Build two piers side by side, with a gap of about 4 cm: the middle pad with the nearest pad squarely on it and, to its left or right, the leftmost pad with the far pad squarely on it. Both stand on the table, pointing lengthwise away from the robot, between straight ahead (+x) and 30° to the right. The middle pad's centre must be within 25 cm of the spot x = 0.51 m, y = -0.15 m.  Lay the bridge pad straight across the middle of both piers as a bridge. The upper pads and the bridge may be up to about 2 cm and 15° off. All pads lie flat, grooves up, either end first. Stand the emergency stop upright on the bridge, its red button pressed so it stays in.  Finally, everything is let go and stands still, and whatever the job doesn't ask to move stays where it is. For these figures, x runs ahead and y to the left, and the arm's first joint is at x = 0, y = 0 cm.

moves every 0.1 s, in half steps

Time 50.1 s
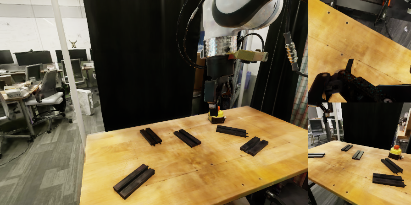C521 R551557362506598482431492428085e624471284

R477516502501514501500
R455534501503526500500
R433548502504538502500
R421558503504544502500
R416560505504548502500
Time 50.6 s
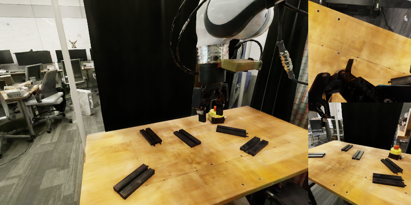C521 R542563362503599484420493441085e620470287

R418560506506548500500
R418558506506548500500
R418556506504550502500
R418554506504550502500
R419554507504550502500
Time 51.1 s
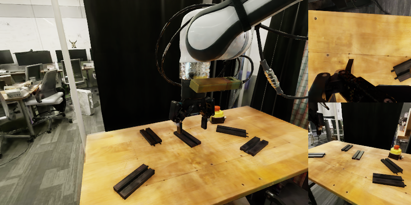C521 R528574362499599488406495466085e613469293

R419554510503550500500
R416554510503550500500
R415552512503550500500
R412552514504548499500
R412552514503548497500
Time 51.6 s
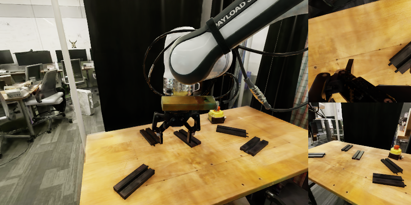C521 R514584362496600491400496496085e604470301

R413552519504548496500
R415554520504548496500
R413554521504548496500
R413556519504548496500
R410556516504548496500
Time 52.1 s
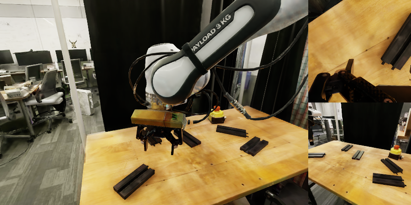C521 R502593363496600495403498522085e594472310

R409558514504546496500
R408560513504546496500
R432544512503534497500
R436542514503532497500
R444536517503530497500
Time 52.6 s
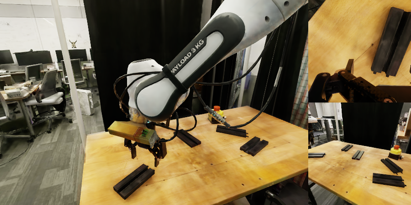C521 R489603363498600497412500548085e583478320

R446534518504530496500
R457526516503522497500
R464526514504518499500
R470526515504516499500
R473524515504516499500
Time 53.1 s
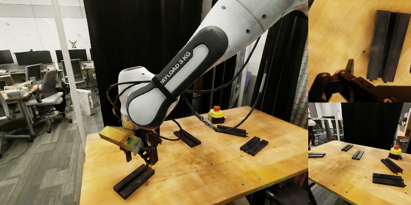C521 R484608363499600498418501558085e578481323

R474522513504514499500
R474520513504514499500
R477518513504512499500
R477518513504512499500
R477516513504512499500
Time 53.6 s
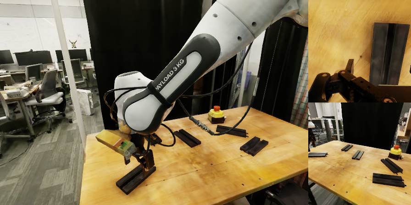C521 R481611363500600498423501564085e574484325

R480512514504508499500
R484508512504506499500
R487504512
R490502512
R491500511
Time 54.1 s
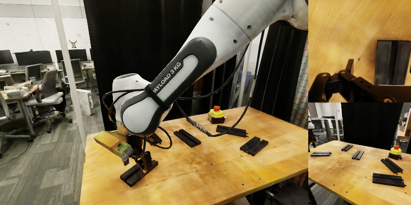C521 R480613364500600498425501566085e573485326

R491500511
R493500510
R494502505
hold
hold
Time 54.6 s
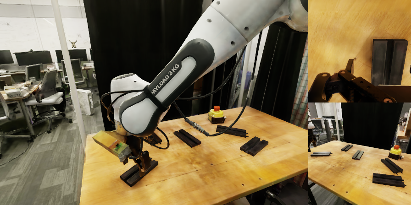C521 R479613365500600500425500566085e572485326

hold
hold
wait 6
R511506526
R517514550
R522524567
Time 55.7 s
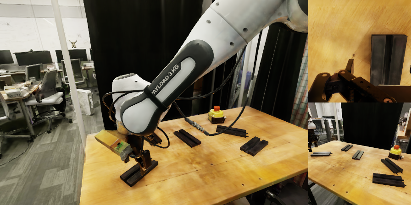C521 R480613369501600500426500568085e572486327

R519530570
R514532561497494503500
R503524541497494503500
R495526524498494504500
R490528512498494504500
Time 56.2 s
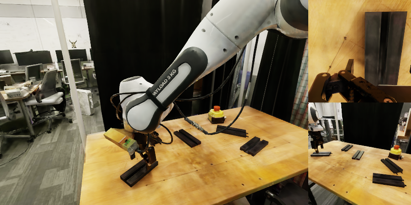C521 R484617377502600500427502568085e571488331

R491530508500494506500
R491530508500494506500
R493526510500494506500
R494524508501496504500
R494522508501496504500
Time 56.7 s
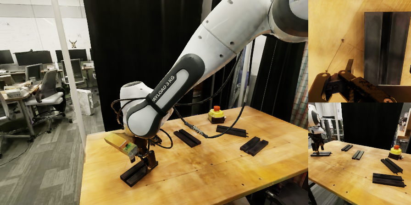C521 R483622377502600499426502567085e569490332

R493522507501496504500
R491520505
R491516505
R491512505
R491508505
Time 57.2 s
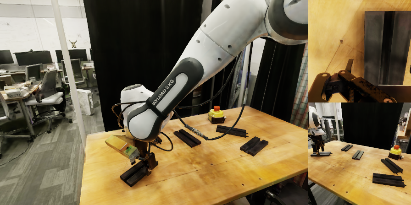C521 R483624377502600499426502567085e568491333

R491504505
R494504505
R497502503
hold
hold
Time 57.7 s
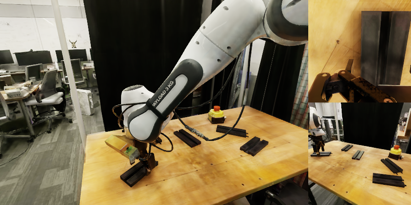C521 R483625378500600500425500566085e568492333

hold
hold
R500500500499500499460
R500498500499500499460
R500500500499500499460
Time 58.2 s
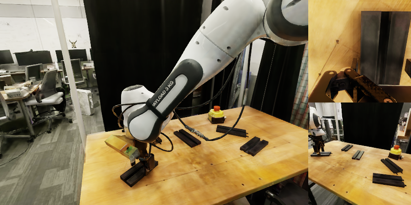C521 R482625378500600500425500566073e568492333

R501500499499500499460
R501500499499500499460
R503500497499500499460
R507476502499498499460
R514452506
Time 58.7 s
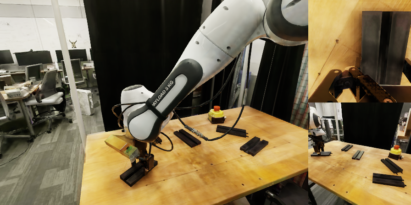C521 R482624379500600500424500565063e569491333

R533442524499488499490
R553436536497480500490
R571442546497476500490
R583450548497474500490
R589462542497472500490
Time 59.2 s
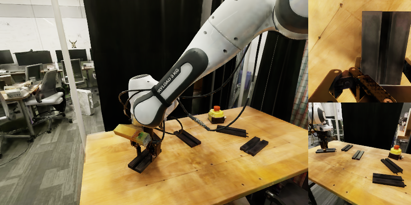C521 R490617389501600501416500554063e573488334

R589468537497470500490
R588470535496470501490
R587472534496470501490
R585472535497470503490
R585474535499470501490
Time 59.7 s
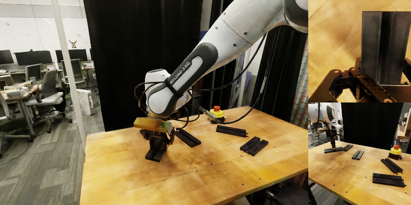C521 R504615401501600500407501536063e580486336

R584476536499470501490
R582478535499470501490
R581480536499470501490
R582480538499470501490
R582482538499470501490
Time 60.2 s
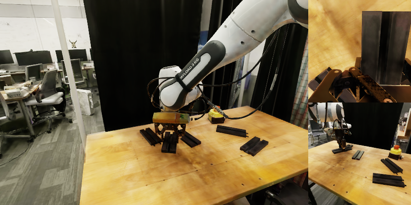C521 R518614412502600500401502516063e585485338

R581482539500470503490
R581484539500470503490
R581484539500470503490
R578486539500470503490
R575486542498470504490
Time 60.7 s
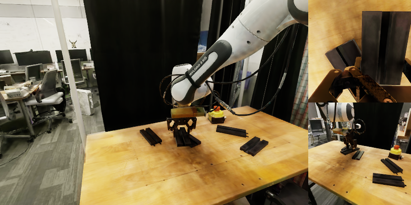C521 R532614422502600500400502496063e590485341

R574488543498470504490
R571488546500470503490
R569492550500470503490
R566494553500470503490
R565500554500470503490
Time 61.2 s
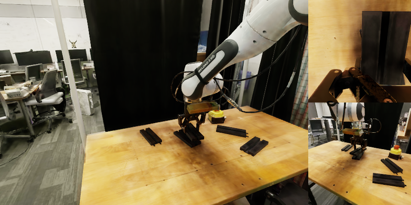C521 R547613432502600500403502476063e595485344

R563506556500472503490
R541506541498480504490
R537508539500482503490
R531508536500482503490
R530508535500482503490
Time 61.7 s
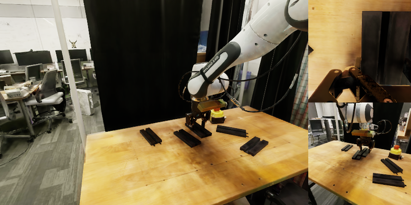C521 R556615440501600500408501462063e598487348

R523504528500488503490
R522508523500490503490
R516508520500490503490
R514510517500490503490
R514508517500492503490
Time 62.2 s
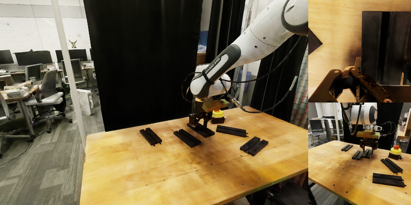C521 R561617444501600499411501455063e599489350

R512508516501492501490
R511506517501494501490
R511506517501494501490
R511504517501494501490
R510502513
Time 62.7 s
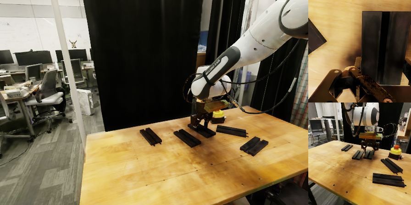C521 R562619445501600499413500451063e600490352

R507500510
R503498509
R501496507
R501494507
R503496506
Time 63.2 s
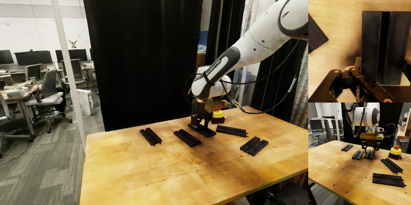C521 R563619446501600499413500451063e600491353

R501496504
R500498500
hold
hold
hold
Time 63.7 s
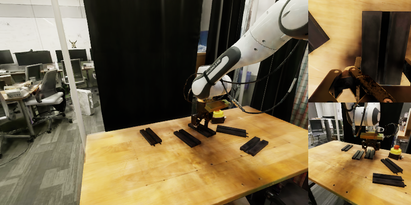C521 R563619447500600499413500450063e600491353

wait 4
R501510499
R503520500
R503524500
R504528502
R504522502
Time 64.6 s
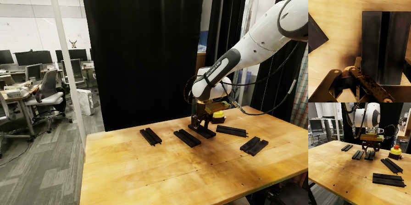C521 R563621447500600500413500450063e600492354

R503520500
R501520501
R501520501
R501518501
R503514500
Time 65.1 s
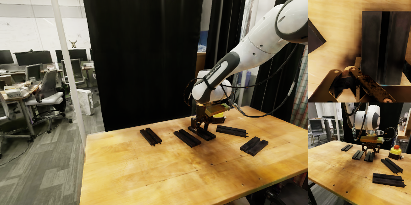C521 R563624447500600500413500450063e600493355

R504508502
R504506502
R503504503
R504504502
R504504502
R504502502
R501502501
hold
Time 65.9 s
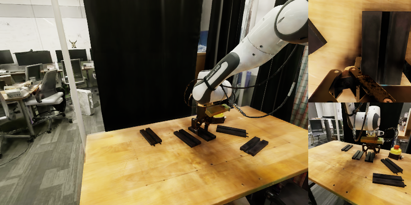C521 R564625447500600500413500450063e600493355

hold
hold
R499502499500502500521
R499502499500502500521
R500474497500504500521
R503446497500506500516
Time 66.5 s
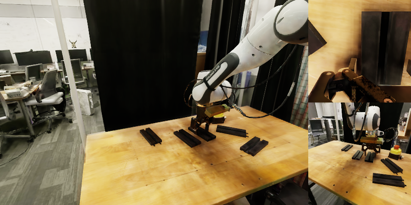C521 R564625447500600500413500451077e600494355

R520426486500520500507
R536412474500536500500
R557416455497546500500
R566426438496552501500
R572440427494554503500
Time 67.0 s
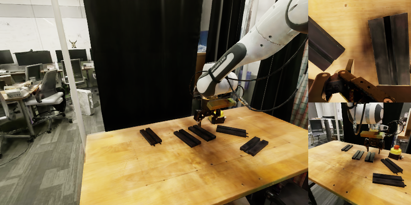C521 R572614447501600503404502473084e602487348

R573450420494556503500
R573456417494556503500
R572462419496556504500
R572466419496556504500
R572468422497556506500
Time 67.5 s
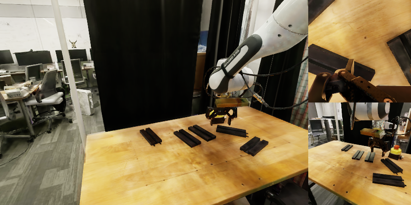C521 R586610437503600500400503509084e605480339

R572472424498556507500
R572474427500556506500
R570478429500556506500
R569482430501556507500
R569486430503556506500
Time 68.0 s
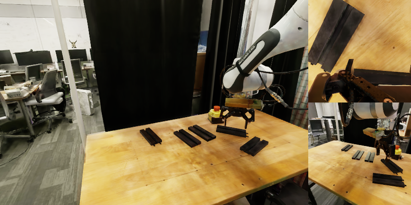C521 R601608427503600499410503543084e609476331

R569490433503556506500
R545490446503540506500
R541492450503536506500
R535492456503534506500
R535494456501534504500
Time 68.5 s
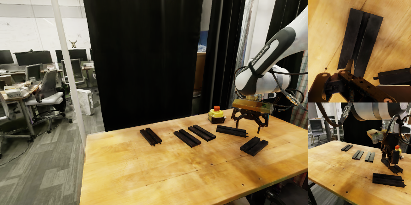C521 R612609420503600499424502565084e612474325

R527492464501526504500
R521496470501522504500
R518498472501520504500
R516500474501518504500
R515502475501516504500
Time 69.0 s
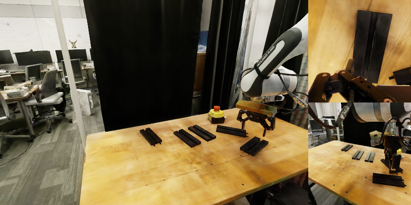C521 R616610417502600499433502574084e613473324

R513500476501516504500
R512500478501514504500
R511500479503514506500
R509498480503512506500
R505496482501510504500
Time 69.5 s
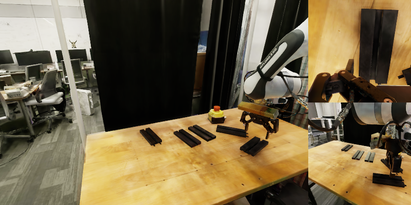C521 R619612415502600499440502580084e613473324

R499492484501506504500
R496490487501504504500
R496490487
R496490487
R495490489
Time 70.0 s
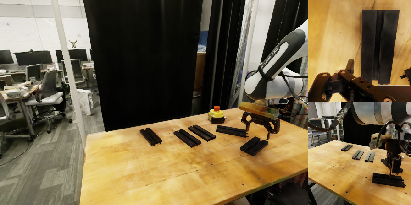C521 R619612414502600499441502581084e613473323

R495492491
R496494496
R497498497
hold
hold
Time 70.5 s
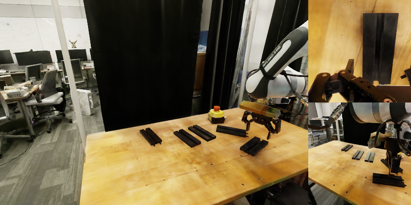C521 R619611413500600500442500582084e614472321

hold
hold
hold
hold
hold
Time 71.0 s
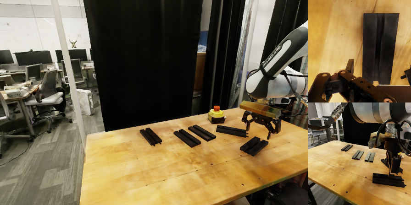C521 R619611413500600500441500581084e614472321

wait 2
R500526506
R498544507
R498556507
R498558507
R500552506
R498542507
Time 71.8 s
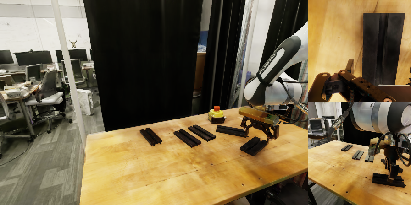C521 R619618413500600499441501581084e613474327

R498534507
R498524507
R498522507
R498522507
R498524507
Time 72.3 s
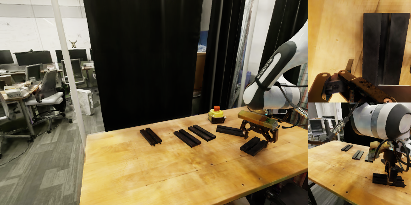C521 R619622413500600499441501581084e613476330

R498522507
R498518507
R498512507
R498508507
R498506507
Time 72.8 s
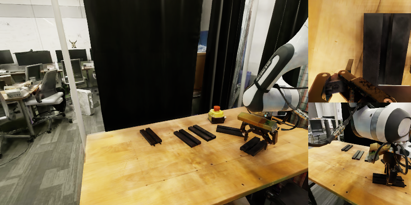C521 R619624413500600499441501581084e613476332

R498506507
R498504507
R500504506
R500502506
R498500504
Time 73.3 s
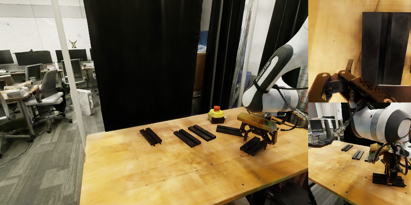C521 R619625414500600500441501581084e613477333

hold
hold
hold
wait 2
R499500499500500500460
R499498499500500500460
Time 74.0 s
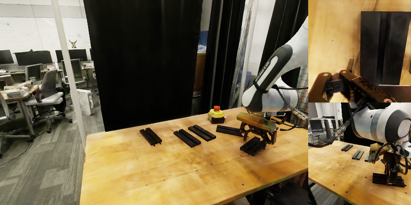C521 R619625414500600500441500581078e613477333

R500500497500500500460
R501500499500500500460
R501500499500500500460
R501500499500500500460
R496474498500496500460
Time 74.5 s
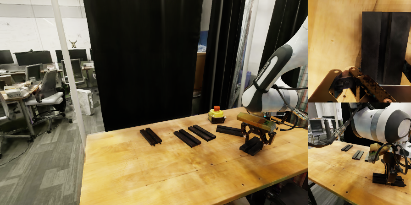C521 R618625414500600500441500581063e612477333

R490448501500494500490
R466434507500480500490
R443426510499466501490
R425432510497456500490
R415444512499452499490
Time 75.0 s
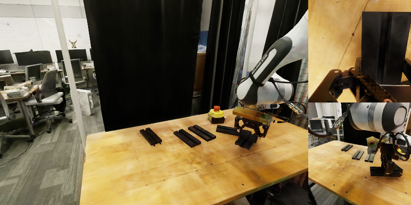C521 R611618417499600501431499572063e611475329

R413458513497450497490
R416466513497450497490
R419472516497450497490
R422476519496450496490
R422482522496448496490
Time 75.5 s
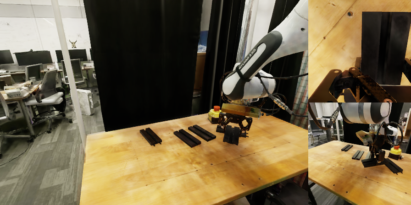C521 R591612421498600501410498544063e607475328

R421486525497448494490
R421492527497448494490
R423496529497448494490
R421498530497448494490
R423500532497450494490
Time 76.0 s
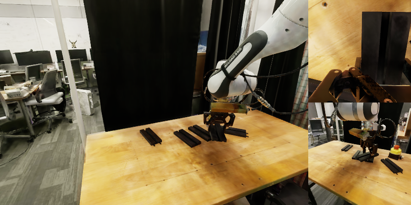C521 R573610424497600501401497513063e603477332

R421500533496450493490
R423502534497450491490
R421504536499448493490
R421506536499448493490
R450504528499464493490
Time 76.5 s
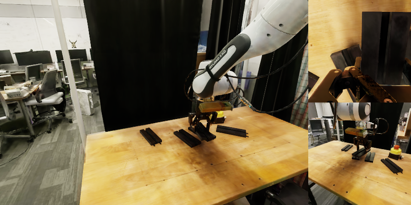C521 R556611429497600501402498482063e599481338

R455506528499466493490
R462506527499468493490
R462504527499470493490
R474502522499478493490
R480506519499480493490
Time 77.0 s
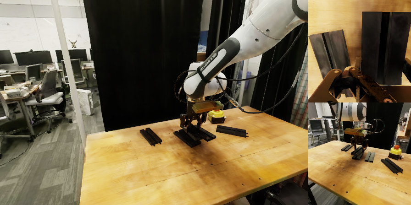C521 R546613431498600500406498465063e595484342

R484508518499480493490
R487508518500482494490
R488506517500484494490
R492506515500486494490
R492504515500486494490
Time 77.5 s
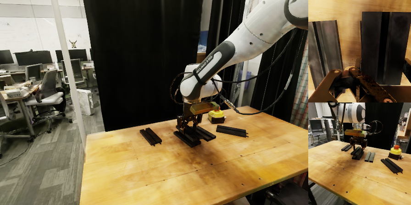C521 R542615433497600500410497457063e594486345

R492504515502486493490
R492502515502488493490
R498500513502490493490
R502498511500494494490
R507496510500496494490
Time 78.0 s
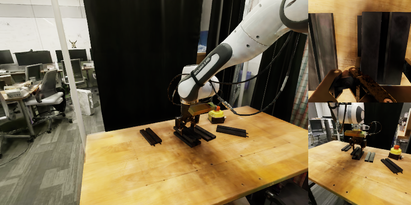C521 R540616433498600500412498452063e593488347

R510494510500496494490
R510494510500498494490
R510494510500498494490
R510494507
R507496504
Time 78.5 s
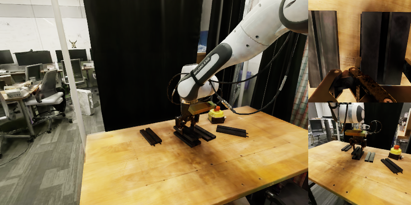C521 R541615434500600500413500450063e593488347

R506500503
hold
hold
hold
hold
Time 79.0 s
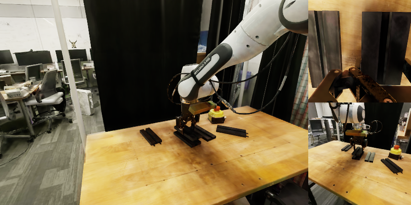C521 R541616435500600500413500451063e593488347

hold
hold
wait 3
R500508500
R500516500
R500522500
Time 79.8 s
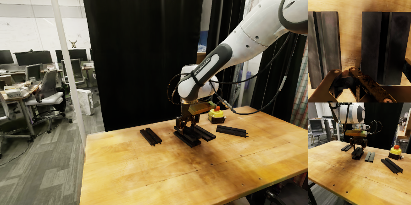C521 R541616434500600500413500451063e593488347

R500526500
R499520501
R497520506
R496520507
R495522510
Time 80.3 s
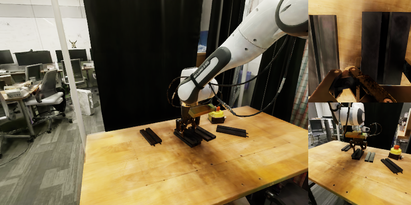C521 R542620433501600498413500451063e593490349

R495518510
R495514510
R495508510
R497508508
R498506507
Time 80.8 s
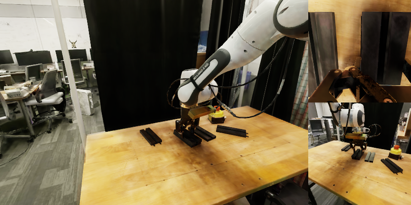C521 R541621434500600499413500451063e592490350

R501506504
R503504500
R503504500
R501504499
R501504499
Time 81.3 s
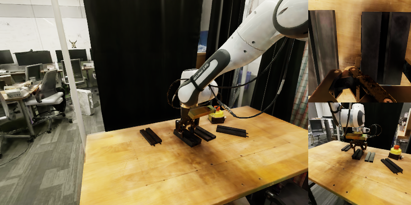C521 R541621435500600500413500451063e592490350

R500504497
R500504497
R500504497
R500504497
R502504496
R502504496500500500521
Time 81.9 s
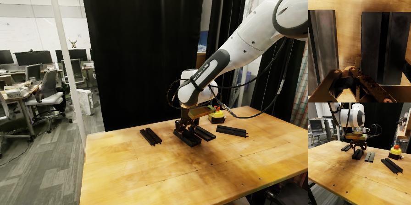C521 R541621435500600500413500451064e592490350

R502502496500500500521
R500478497500500500521
R497450497499500499516
R476428501500500500507
R456414500
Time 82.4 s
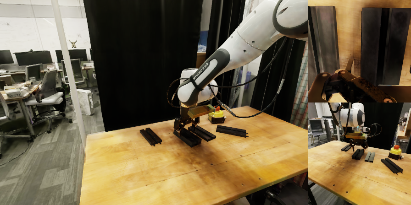C521 R540620436500600501413500451084e592490349

R438416498
R424426495494502497500
R417440496493502498500
R412452500493502498500
R409466506493502498500
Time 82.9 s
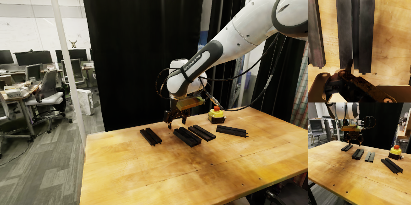C521 R526609437500600503413501451084e587490347

R408476510493502498500
R406482511493502498500
R406486514493502498500
R406488514493504498500
R408488516493504498500
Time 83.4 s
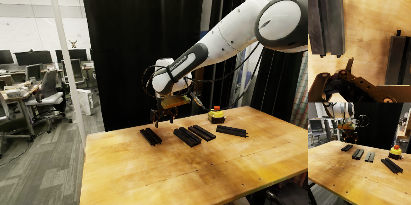C521 R509608438499600502412501452084e580497351

R433488514494502497500
R440490512494502497500
R446492513494502497500
R447490511494502497500
R459488509
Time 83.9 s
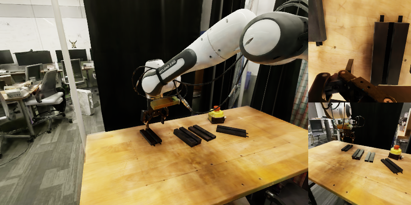C521 R499610440500600502412501452084e575504354

R466492507
R473492506
R477494505
R480492502
R482492501
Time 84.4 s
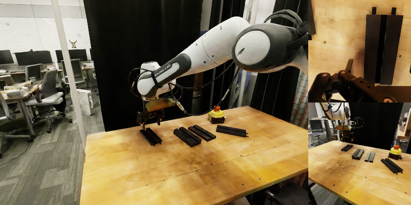C521 R493613441499600502412500452084e571509356

R482490501
R483490502
R486488502
R490484501
R496482501
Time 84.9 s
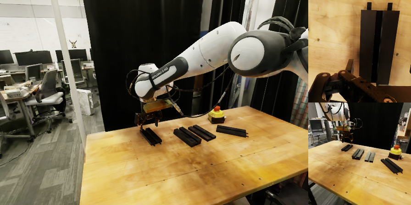C521 R491614441499600502412500452084e570512356

R499478499
R501478499
R500480497
R500488494
R500496494
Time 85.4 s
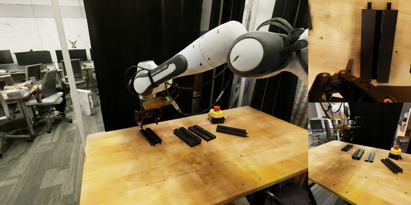C521 R491611442501600501412501453084e569513357

R499502496
R499504496
R499504499
R499502499
hold
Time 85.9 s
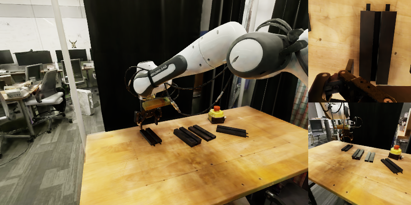C521 R490612441501600500412501453084e569514357

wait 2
R504520502
R507538502
R508550500500502503500
R504552502
R503546503
R501538501
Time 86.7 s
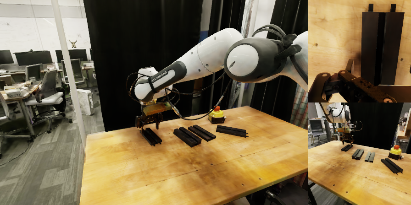C521 R492620441501600498412500453084e569516358

R500528500
R500520500
R500518500
R501520501
R501522501
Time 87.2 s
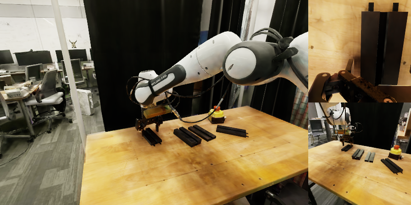C521 R491623441501600498412500453084e568518359

R501520501
R501516501
R501510501
R501506501
R503504503
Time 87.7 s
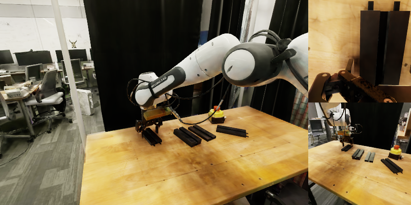C521 R491625441500600499412500453084e568519359

R504502502
R506500500
R507498499
R507494499
R506492497
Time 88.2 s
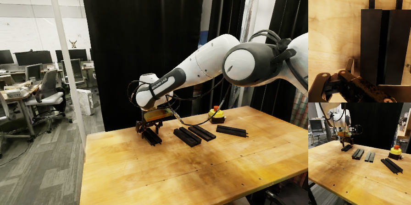C521 R491626442500600500412499453084e568519359

R503492497
R503494497
R501496499
R501500499
hold
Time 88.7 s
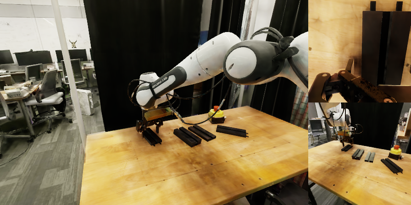C521 R492625441500600500412500453084e569517359

hold
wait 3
R497500500500500500460
R497500500500500500460
R497500500500500500460
R499500501500500500460
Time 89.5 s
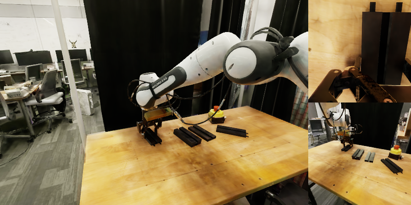C521 R492625441500600500412500453064e568517359

R499500501500500500460
R499500501500500500460
R504474502500500500460
R510448502
R534434504
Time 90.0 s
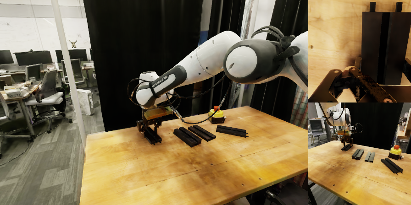C521 R492623442500600501412500453063e569516358

R559430502
R588442497
R603456493493496498490
R609468491493494498490
R606476488494494500490
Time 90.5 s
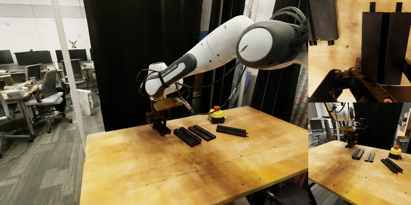C521 R506614446502600502411503455063e576507357

R601480487494494503490
R598482487496492504490
R597484489497492506490
R595486490497492506490
R594488492498494507490
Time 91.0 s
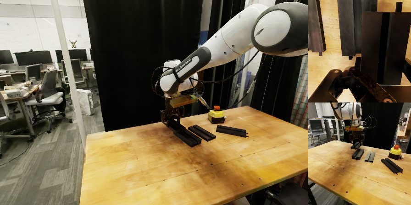C521 R525612447503600500411503454063e584499355

R591490491498494507490
R591492491498492507490
R591494491498492504490
R589496493498492504490
R588498494500492506490
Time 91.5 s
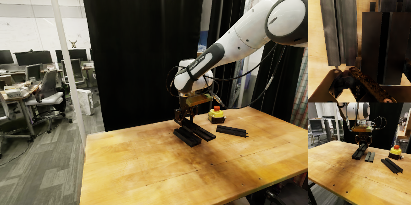C521 R542611448503600500412503453063e591494353

R558498492498494507490
R551500493498494507490
R544500494500494506490
R543500496500492506490
R531500495500492506490
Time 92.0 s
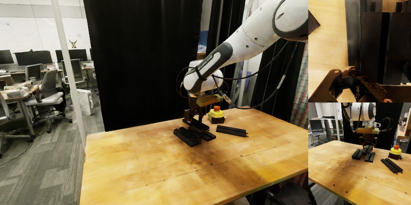C521 R555613449503600500412503453063e595491352

R526502495500494506490
R520504495501494507490
R516506496501494507490
R516506496500494506490
R513504496500494506490
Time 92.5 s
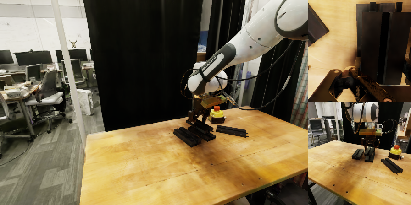C521 R561615449503600500412502453063e597491352

R511504498500494506490
R510504499500494506490
R510504499500494506490
R504502499500494506490
R499500499501494507490
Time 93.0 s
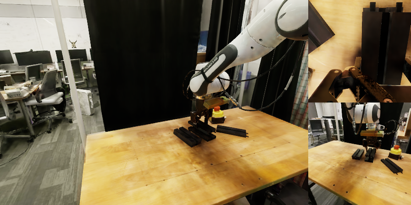C521 R564616449503600500412502453063e598491352

R496498498501494507490
R494496497500494506490
R494496497500494506490
R494496497500494506490
R496496498500496506490
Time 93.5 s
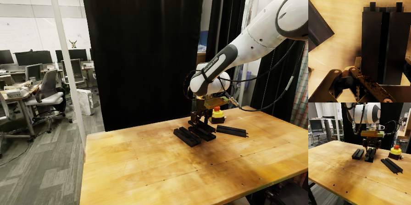C521 R563616449502600500413501451063e598491352

R496496498
R496496498
R496498498
R496500498
hold
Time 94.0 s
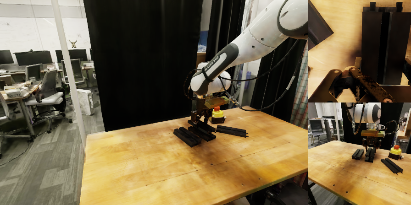C521 R563615449500600500413500450063e599490352

hold
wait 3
R500510500
R500520500
R500526500
R500528503
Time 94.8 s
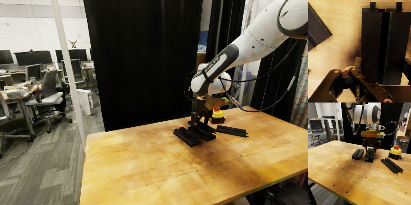C521 R563617448500600500413500450063e599490352

R500524506
R498526507
R500528508
R500532508
R500528508
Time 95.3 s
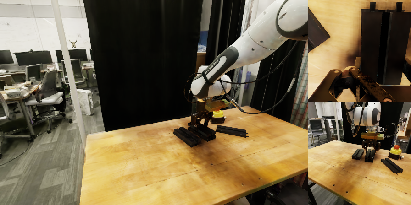C521 R563619447500600500413499450063e598491352

R498524510
R498518510
R498514510
R500512511
R500512511
R500512511
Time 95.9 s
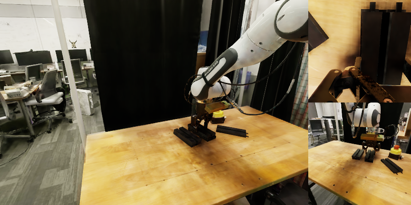C521 R563621447499600500413499450063e598492353

R500508511
R501504510
R501502507
R501502504
hold
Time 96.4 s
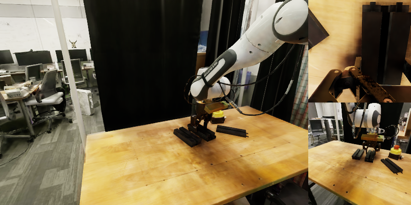C521 R563621449499600500413499450063e598493354

hold
hold
R502502496
R502502496
R502502496
R502502496
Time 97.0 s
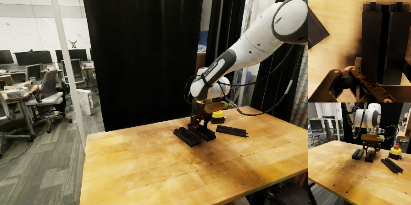C521 R563622449499600500413500450063e598493354

R502502496
R502502496
R502502496499500499521
R502500496499500499521
R503476497499500499521
R504450499500498500516
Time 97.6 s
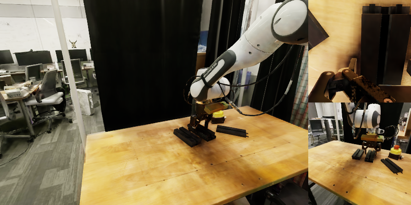C521 R563622448500600499413500450077e598493354

R524428502501490499507
R542416501503480500500
R565420496501472501500
R582428494501466501500
R591444489500464503500
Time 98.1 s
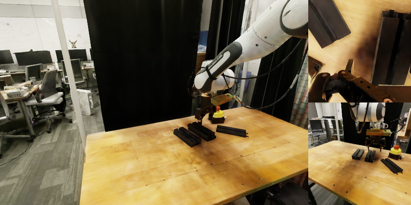C521 R571613451502600500420501440084e601489351

R592456484500464503500
R588464480500464503500
R585468480500464503500
R583472480500462506500
R581474481500462506500
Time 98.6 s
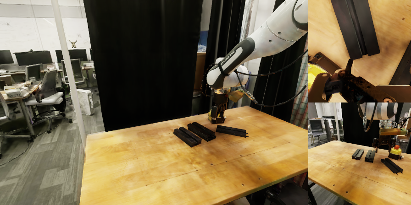C521 R589610452502600499434501425084e607487349

R556476480501472504500
R547480480501476504500
R539482483503476506500
R540484484503476506500
R532482487503482506500
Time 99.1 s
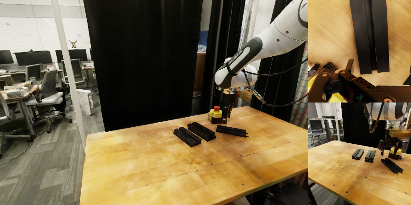C521 R600611451503600498444500417084e610486349

R526486489503484506500
R517488489504484507500
R514490489504484507500
R513492490505486506500
R513492493505488506500
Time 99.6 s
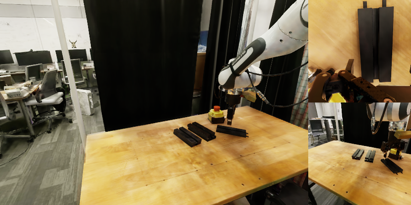C521 R604612450503600497450499414084e612486349

R510494496505488506500
R511494498507488507500
R508494500507490507500
R504492502507492507500
R499490501507494507500
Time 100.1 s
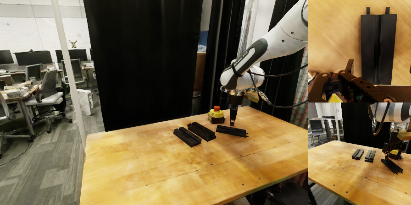C521 R607613449503600497453499412084e613486349

R496490501507494507500
R494490503507494507500
R494490503507496507500
R494490500505498506500
R496490496
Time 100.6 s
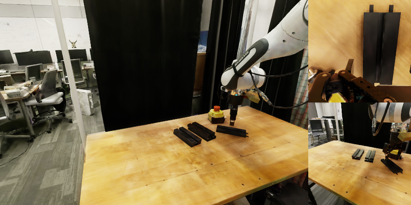C521 R607613450501600499455500411084e614486348

R497490494
R497490494
R499492496
R499496499
R499500499
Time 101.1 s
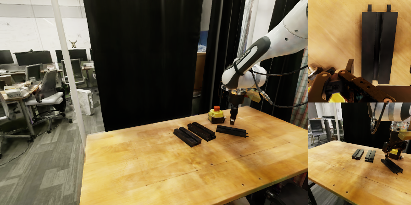C521 R606611449500600500455500410084e614485347

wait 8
R500524503
R500542503
R500554503
R501558504500498500500
R503554506
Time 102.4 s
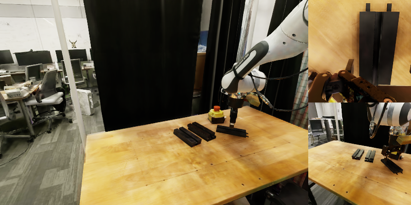C521 R606617449499600500455499410084e614487349

R504544507
R504536507
R507526507
R507524507
R507524507
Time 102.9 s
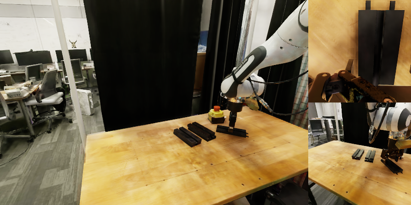C521 R605622449499600500455499410084e614489352

R507526507
R507526507
R508520506
R510516507
R510512507
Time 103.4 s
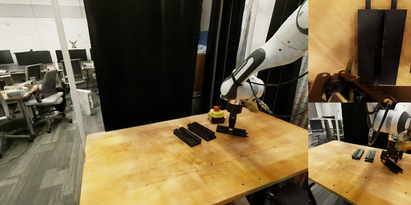C521 R605624449498600500455499411084e614490353

R510510507
R510508507
R510510507
R507508507
R505506506
R503504506
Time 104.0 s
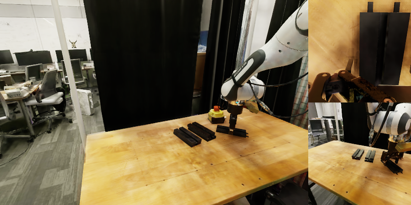C521 R606625449499600500456499410084e614490353

R500500506
R500498506
R500498503
hold
hold
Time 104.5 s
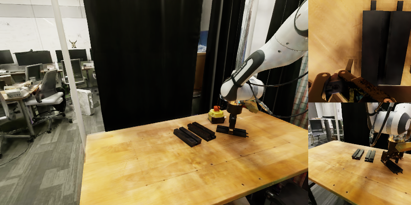C521 R606625450500600500457500410084e614491354

hold
hold
R499500499499502499460
R499498499499502499460
R499500499500502500460
R500500497500502500460
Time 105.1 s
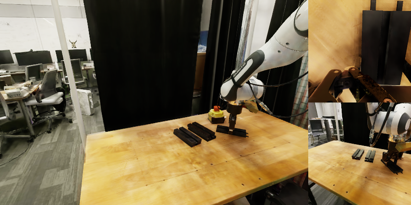C521 R606625450500600500457500410064e614491354

R501500499500502500460
R500500497500502500460
R497472497500498500460
R494444497500496500490
R473424492499482499490
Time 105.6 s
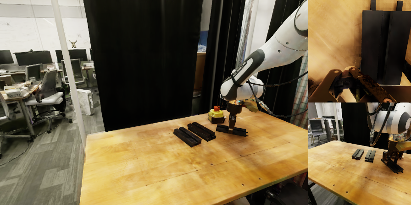C521 R606623450500600501457501410063e614490353

R454410486497468500490
R428414479499458501490
R417426476499452501490
R413442472497450500490
R412456470497450500490
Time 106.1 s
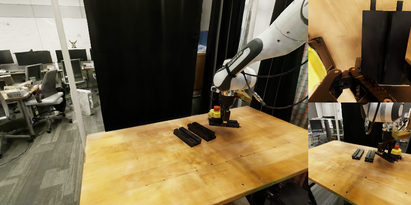C521 R592612450500600501480501402063e611486348

R412464470497450500490
R412470473497450500490
R412472473499450499490
R412474476500450500490
R410478477500450500490
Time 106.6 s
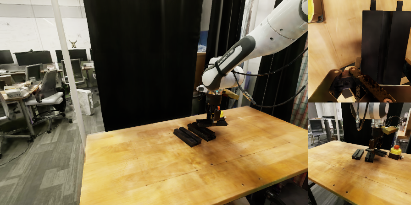C521 R574609446500600501508501400063e607485347

R412482476497450500490
R440486483497462500490
R447492487497464500490
R451498491497466500490
R449500493497468500490
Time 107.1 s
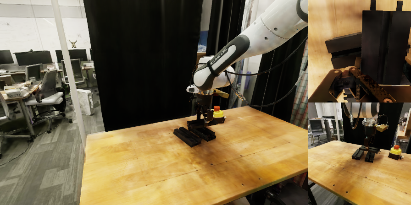C521 R561608443501600501530501405063e604485347

R459502495499474501490
R463506496499478501490
R470508498499478501490
R473508498499480501490
R473508501499482501490
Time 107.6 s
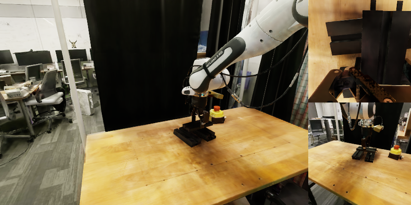C521 R556610442501600501539500408063e602487348

R473506501499482501490
R474506502499482501490
R476506501500484503490
R477504499500484503490
R482502501500488503490
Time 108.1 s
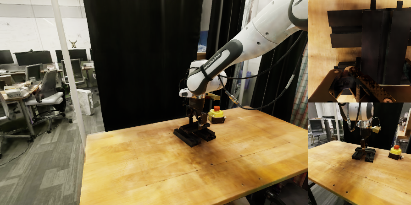C521 R553612441501600500546500411063e601488350

R486498502500490503490
R489496505500492503490
R490496504500492503490
R490496504500492503490
R491496503500492503490
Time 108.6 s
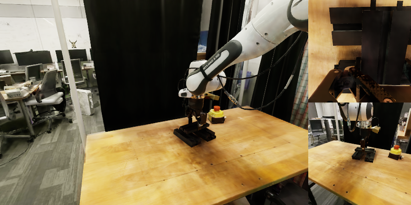C521 R552612442501600500548500412063e601488350

R493496501500494503490
R496498501
hold
hold
hold
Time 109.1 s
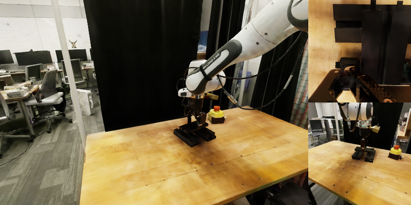C521 R551612442500600500550500413063e601489350

hold
hold
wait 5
R499508499
R499518499
R499522499
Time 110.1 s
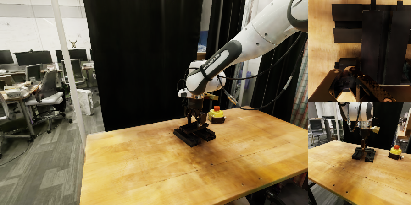C521 R551613442500600500550500413063e601489351

R500526500
R500520503
R501518504
R501518504
R503518506
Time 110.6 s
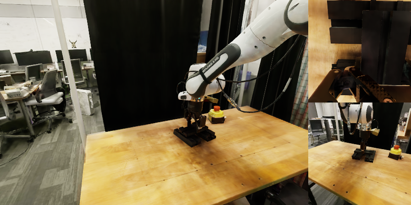C521 R551616441499600499550499413063e601490352

R503516506
R504512507
R505508506
R505506506
R505506506
R505506506
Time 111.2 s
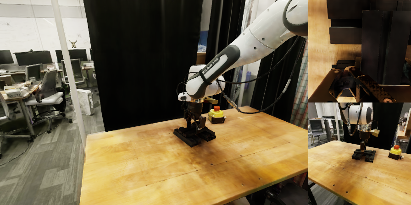C521 R551617441499600499550500413063e601491353

R505506506
R506504503
R504504499
R503504497
R503504497
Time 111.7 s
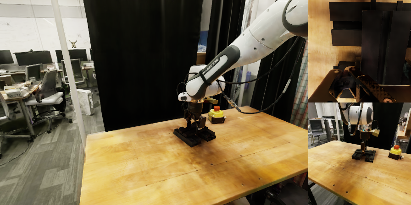C521 R551618442499600500550500413063e601491353

R503504497
R503504497
R503504497
R503504497
R503504497
R503504497
R503504497499502499521
R503504497499502499521
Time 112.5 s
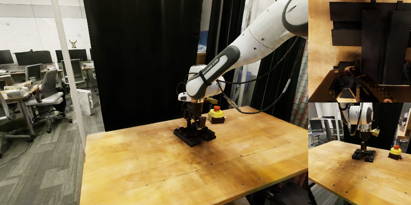C521 R551618442499600500550500413063e601491353

R503476497499502499521
R501446499500502500516
R507416504500502500507
R517394509
R531386515
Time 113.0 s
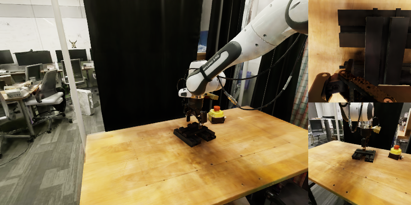C521 R552611445501600503549502413084e601489351

R539390521
R547404527494500503500
R553418533493498504500
R557430537491496505500
R558438541491496505500
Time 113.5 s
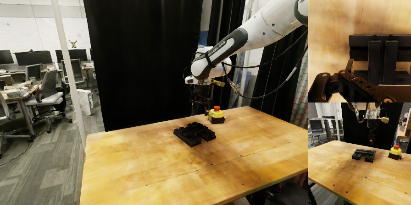C521 R562598453502600504548502412084e604487348

R557446546491496505500
R554454551491496505500
R551464554491496508500
R549470558491496508500
R552476561491496508500
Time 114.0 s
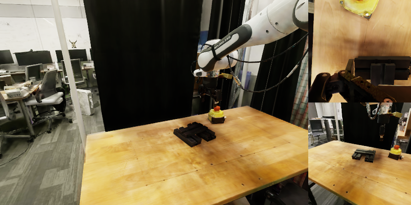C521 R577590464504600504547501412084e607489352

R553480562491496508500
R552484564493494510500
R552486564493494510500
R531488545493494510500
R527492543493496510500
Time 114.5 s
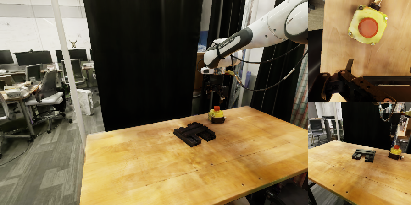C521 R589590475504600503547501412084e610495358

R523492539493496510500
R522492537493496510500
R515490527493494510500
R512494524493494510500
R509496519494494508500
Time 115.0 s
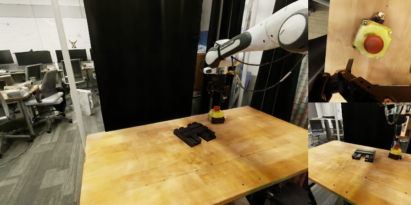C521 R594591481504600502547500412084e611501363

R507498516494496508500
R507498513494496508500
R505496511494496508500
R507494510494496508500
R507492510494494508500
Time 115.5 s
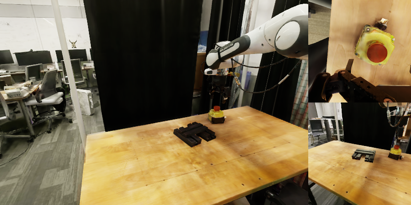C521 R597593484504600502547500412084e612504366

R505492509494494508500
R503490506494494508500
R499488501494496508500
R496486498494496508500
R494484497494496508500
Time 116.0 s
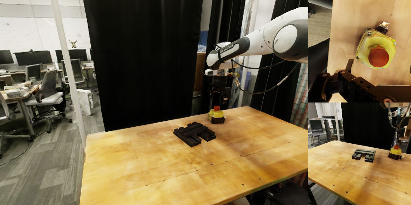C521 R598594486503600502547500412084e612506367

R494484497494496508500
R493484496496496507500
R492486497497496508500
R492492497498498507500
R494496497498498507500
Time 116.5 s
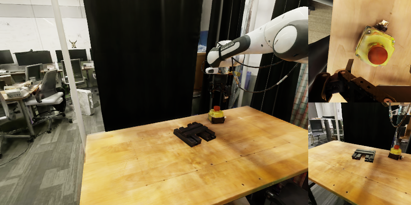C521 R598592485501600500549500413084e612506367

R496500498
hold
hold
hold
hold
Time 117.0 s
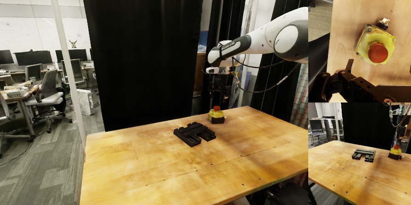C521 R597592485499600500549500413084e613507367

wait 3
R501520499
R501536499
R501546499
R501548501
R503544503
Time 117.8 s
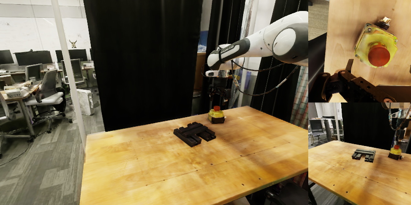C521 R597597485499600498549499413084e613508368

R503536503
R504528502
R504520502
R506518500
R506520500
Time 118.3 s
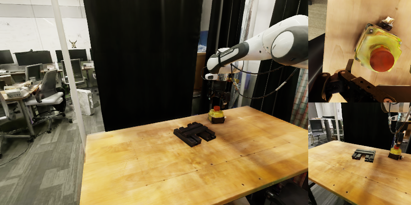C521 R596602485498600498549499413084e613510369

R506522500
R506520500
R507514502504500496500
R507510502504500496500
R507506502504500496500
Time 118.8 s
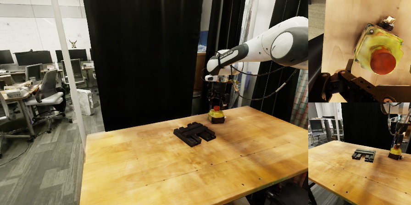C521 R596604485498600498549499413084e613511370

R507506502504500496500
R507506502504500496500
R508504500504500496500
R509502497
R507498496
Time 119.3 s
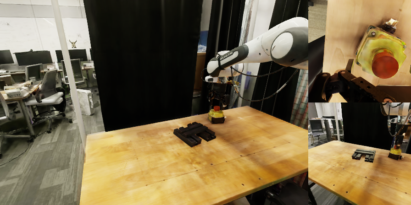C521 R597606486498600500549501413084e613511370

R504494493
R502492493
R500492494
R500494497
hold
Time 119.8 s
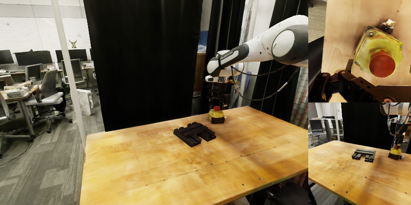C521 R597604485499600500550501413084e613509369

hold
hold
hold
hold
hold
hold
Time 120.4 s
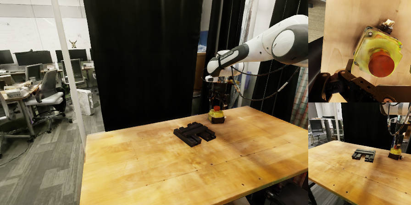C521 R597605485500600500550500413084e613509369

R499500501500502500460
R499500501500500500460
R500500503500500500460
R500500503500500500460
R500500503500500500460
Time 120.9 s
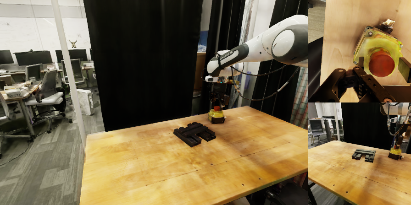C521 R597605485500600500549500413050e613509369

R500500503500500500460
R500500503500500500460
R500502503500500500460
R500500503500500500461
R500500503500500500461
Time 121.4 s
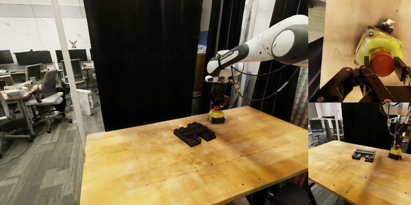C521 R597604485500600500549500413039e613509369

R499474501
R497450500
R486428488
R475412474
R460412455
R449418440
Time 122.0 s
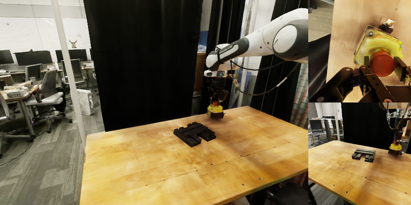C521 R594595485501600502549502413039e612505366

R441432426
R437444416494500503490
R438456410494500503490
R436460409494500503490
R435466407496500504490
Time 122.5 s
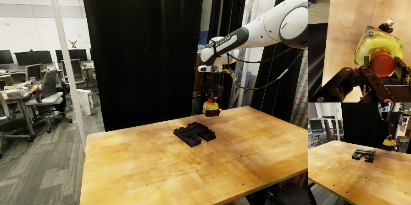C521 R583587475502600501550500413039e608497359

R433468409
R432472410
R432476413
R432480413
R430484414
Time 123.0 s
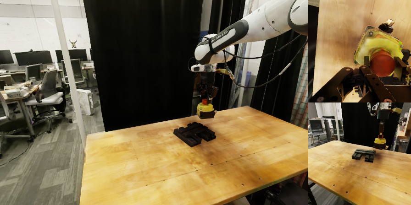C521 R572585464502600500550499413039e606490353

R432486416
R432488416
R452488435
R458492438
R464494444
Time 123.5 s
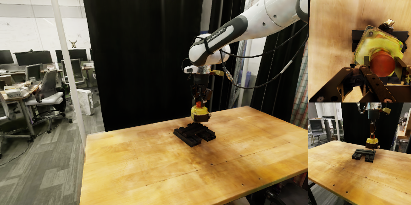C521 R560585453502600500550499413039e603485346

R463496447
R469492455
R472494458
R476496462
R478498465
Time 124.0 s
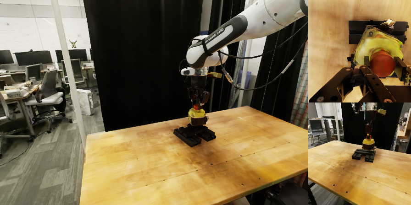C521 R556586448502600500550499413039e602484344

R480500467
R478498468
R480498470
R480496470
R481494471
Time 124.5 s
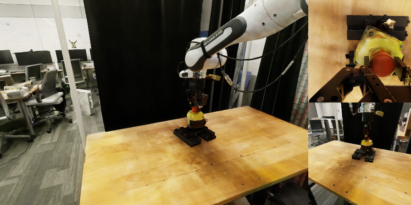C521 R553589446502600500550499413039e601483343

R485490475
R489488477
R492486480
R493486481
R492486483
R492486483
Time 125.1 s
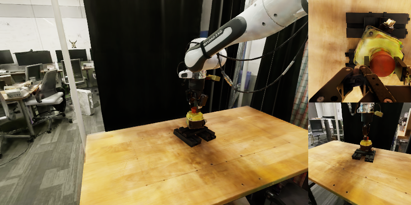C521 R552589445501600500550499413039e601483343

R495488483
R496492487
R502496493
hold
R503502503
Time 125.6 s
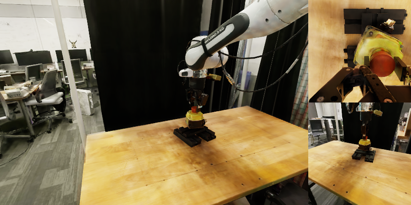C521 R552587442500600500549500413039e602481340

R501502504
R498502504
R497502503
R497502503
R497502503
R497502503
R498502504
R498502504
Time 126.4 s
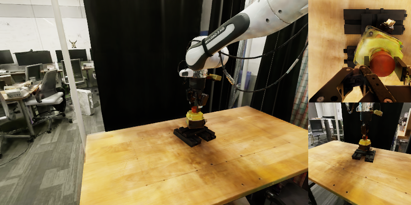C521 R552587442500600500549500413039e602481340

R497514503
R497524503
R497530503
R499532501
R499526501
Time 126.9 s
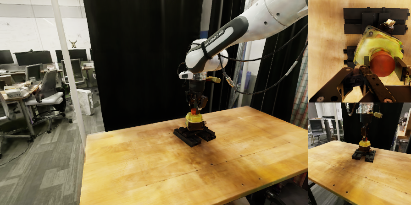C521 R551590443499600500550500413039e602482342

R501522501
R501520501
R501520501
R503520503
R504516502
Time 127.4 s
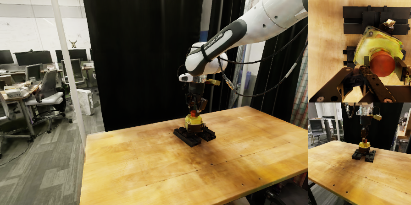C521 R551593443499600500550501413039e602483343

R504512502
R504512502
R504512502
R504512502
R504512502
R504512502
R504512502
R504512502
R504512502
R504512502
R504510502
R504510502
R504516502
R504522502
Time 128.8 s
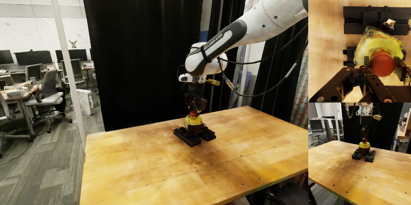C521 R551593443499600500550501414039e601483343

R504526502
R504524502
R504522502
R504516502
R504516502
R504516502
R504516502
R504516502
R504516502
R504516502
R504516502
R504516502
R504516502
R504516502
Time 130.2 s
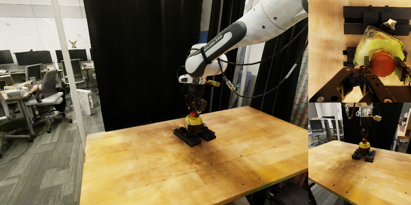C521 R551594443499600501550501414039e601483343

R504508502499502499540
R504500502499502499540
R504500502499502499540
R504496502499502499538
R501464501500500497530
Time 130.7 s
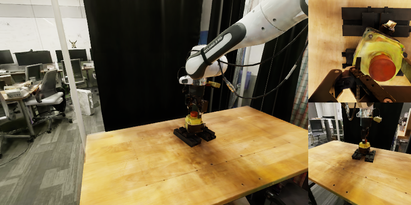C521 R551596443499600500550501413063e601484344

R500432500500500497522
R500406500500500497513
R502386496497500497505
R503404489
R499432484
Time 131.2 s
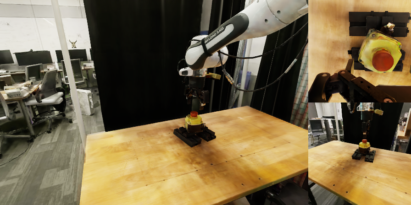C521 R552585445500600503550502413085e602482341

R498458480
R496474481494500500500
R496478481493500501500
R496478481493500501500
R496478484
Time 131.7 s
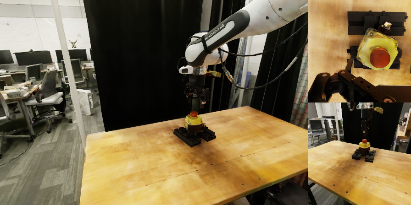C521 R552583444500600501549501413085e602481340

R496480487
R497486491
R499494496
hold
R500504500
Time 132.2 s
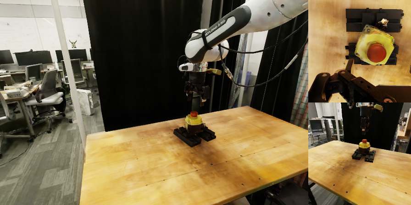C521 R551580443500600500550500413085e602480339

R501504501
R501504501
R501504501
R501504501
R501504501
R501504501
R501504501
R501504501
R501504501
R499504501
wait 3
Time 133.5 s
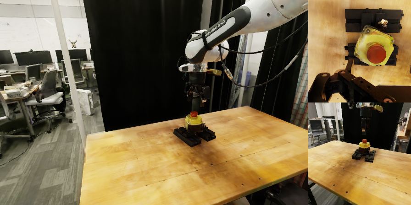C521 R552581443500600499550499413085e602481339

hold
hold
hold
hold
hold
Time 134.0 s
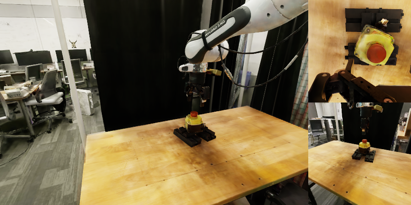C521 R551581443500600499550500413085e602481339

done
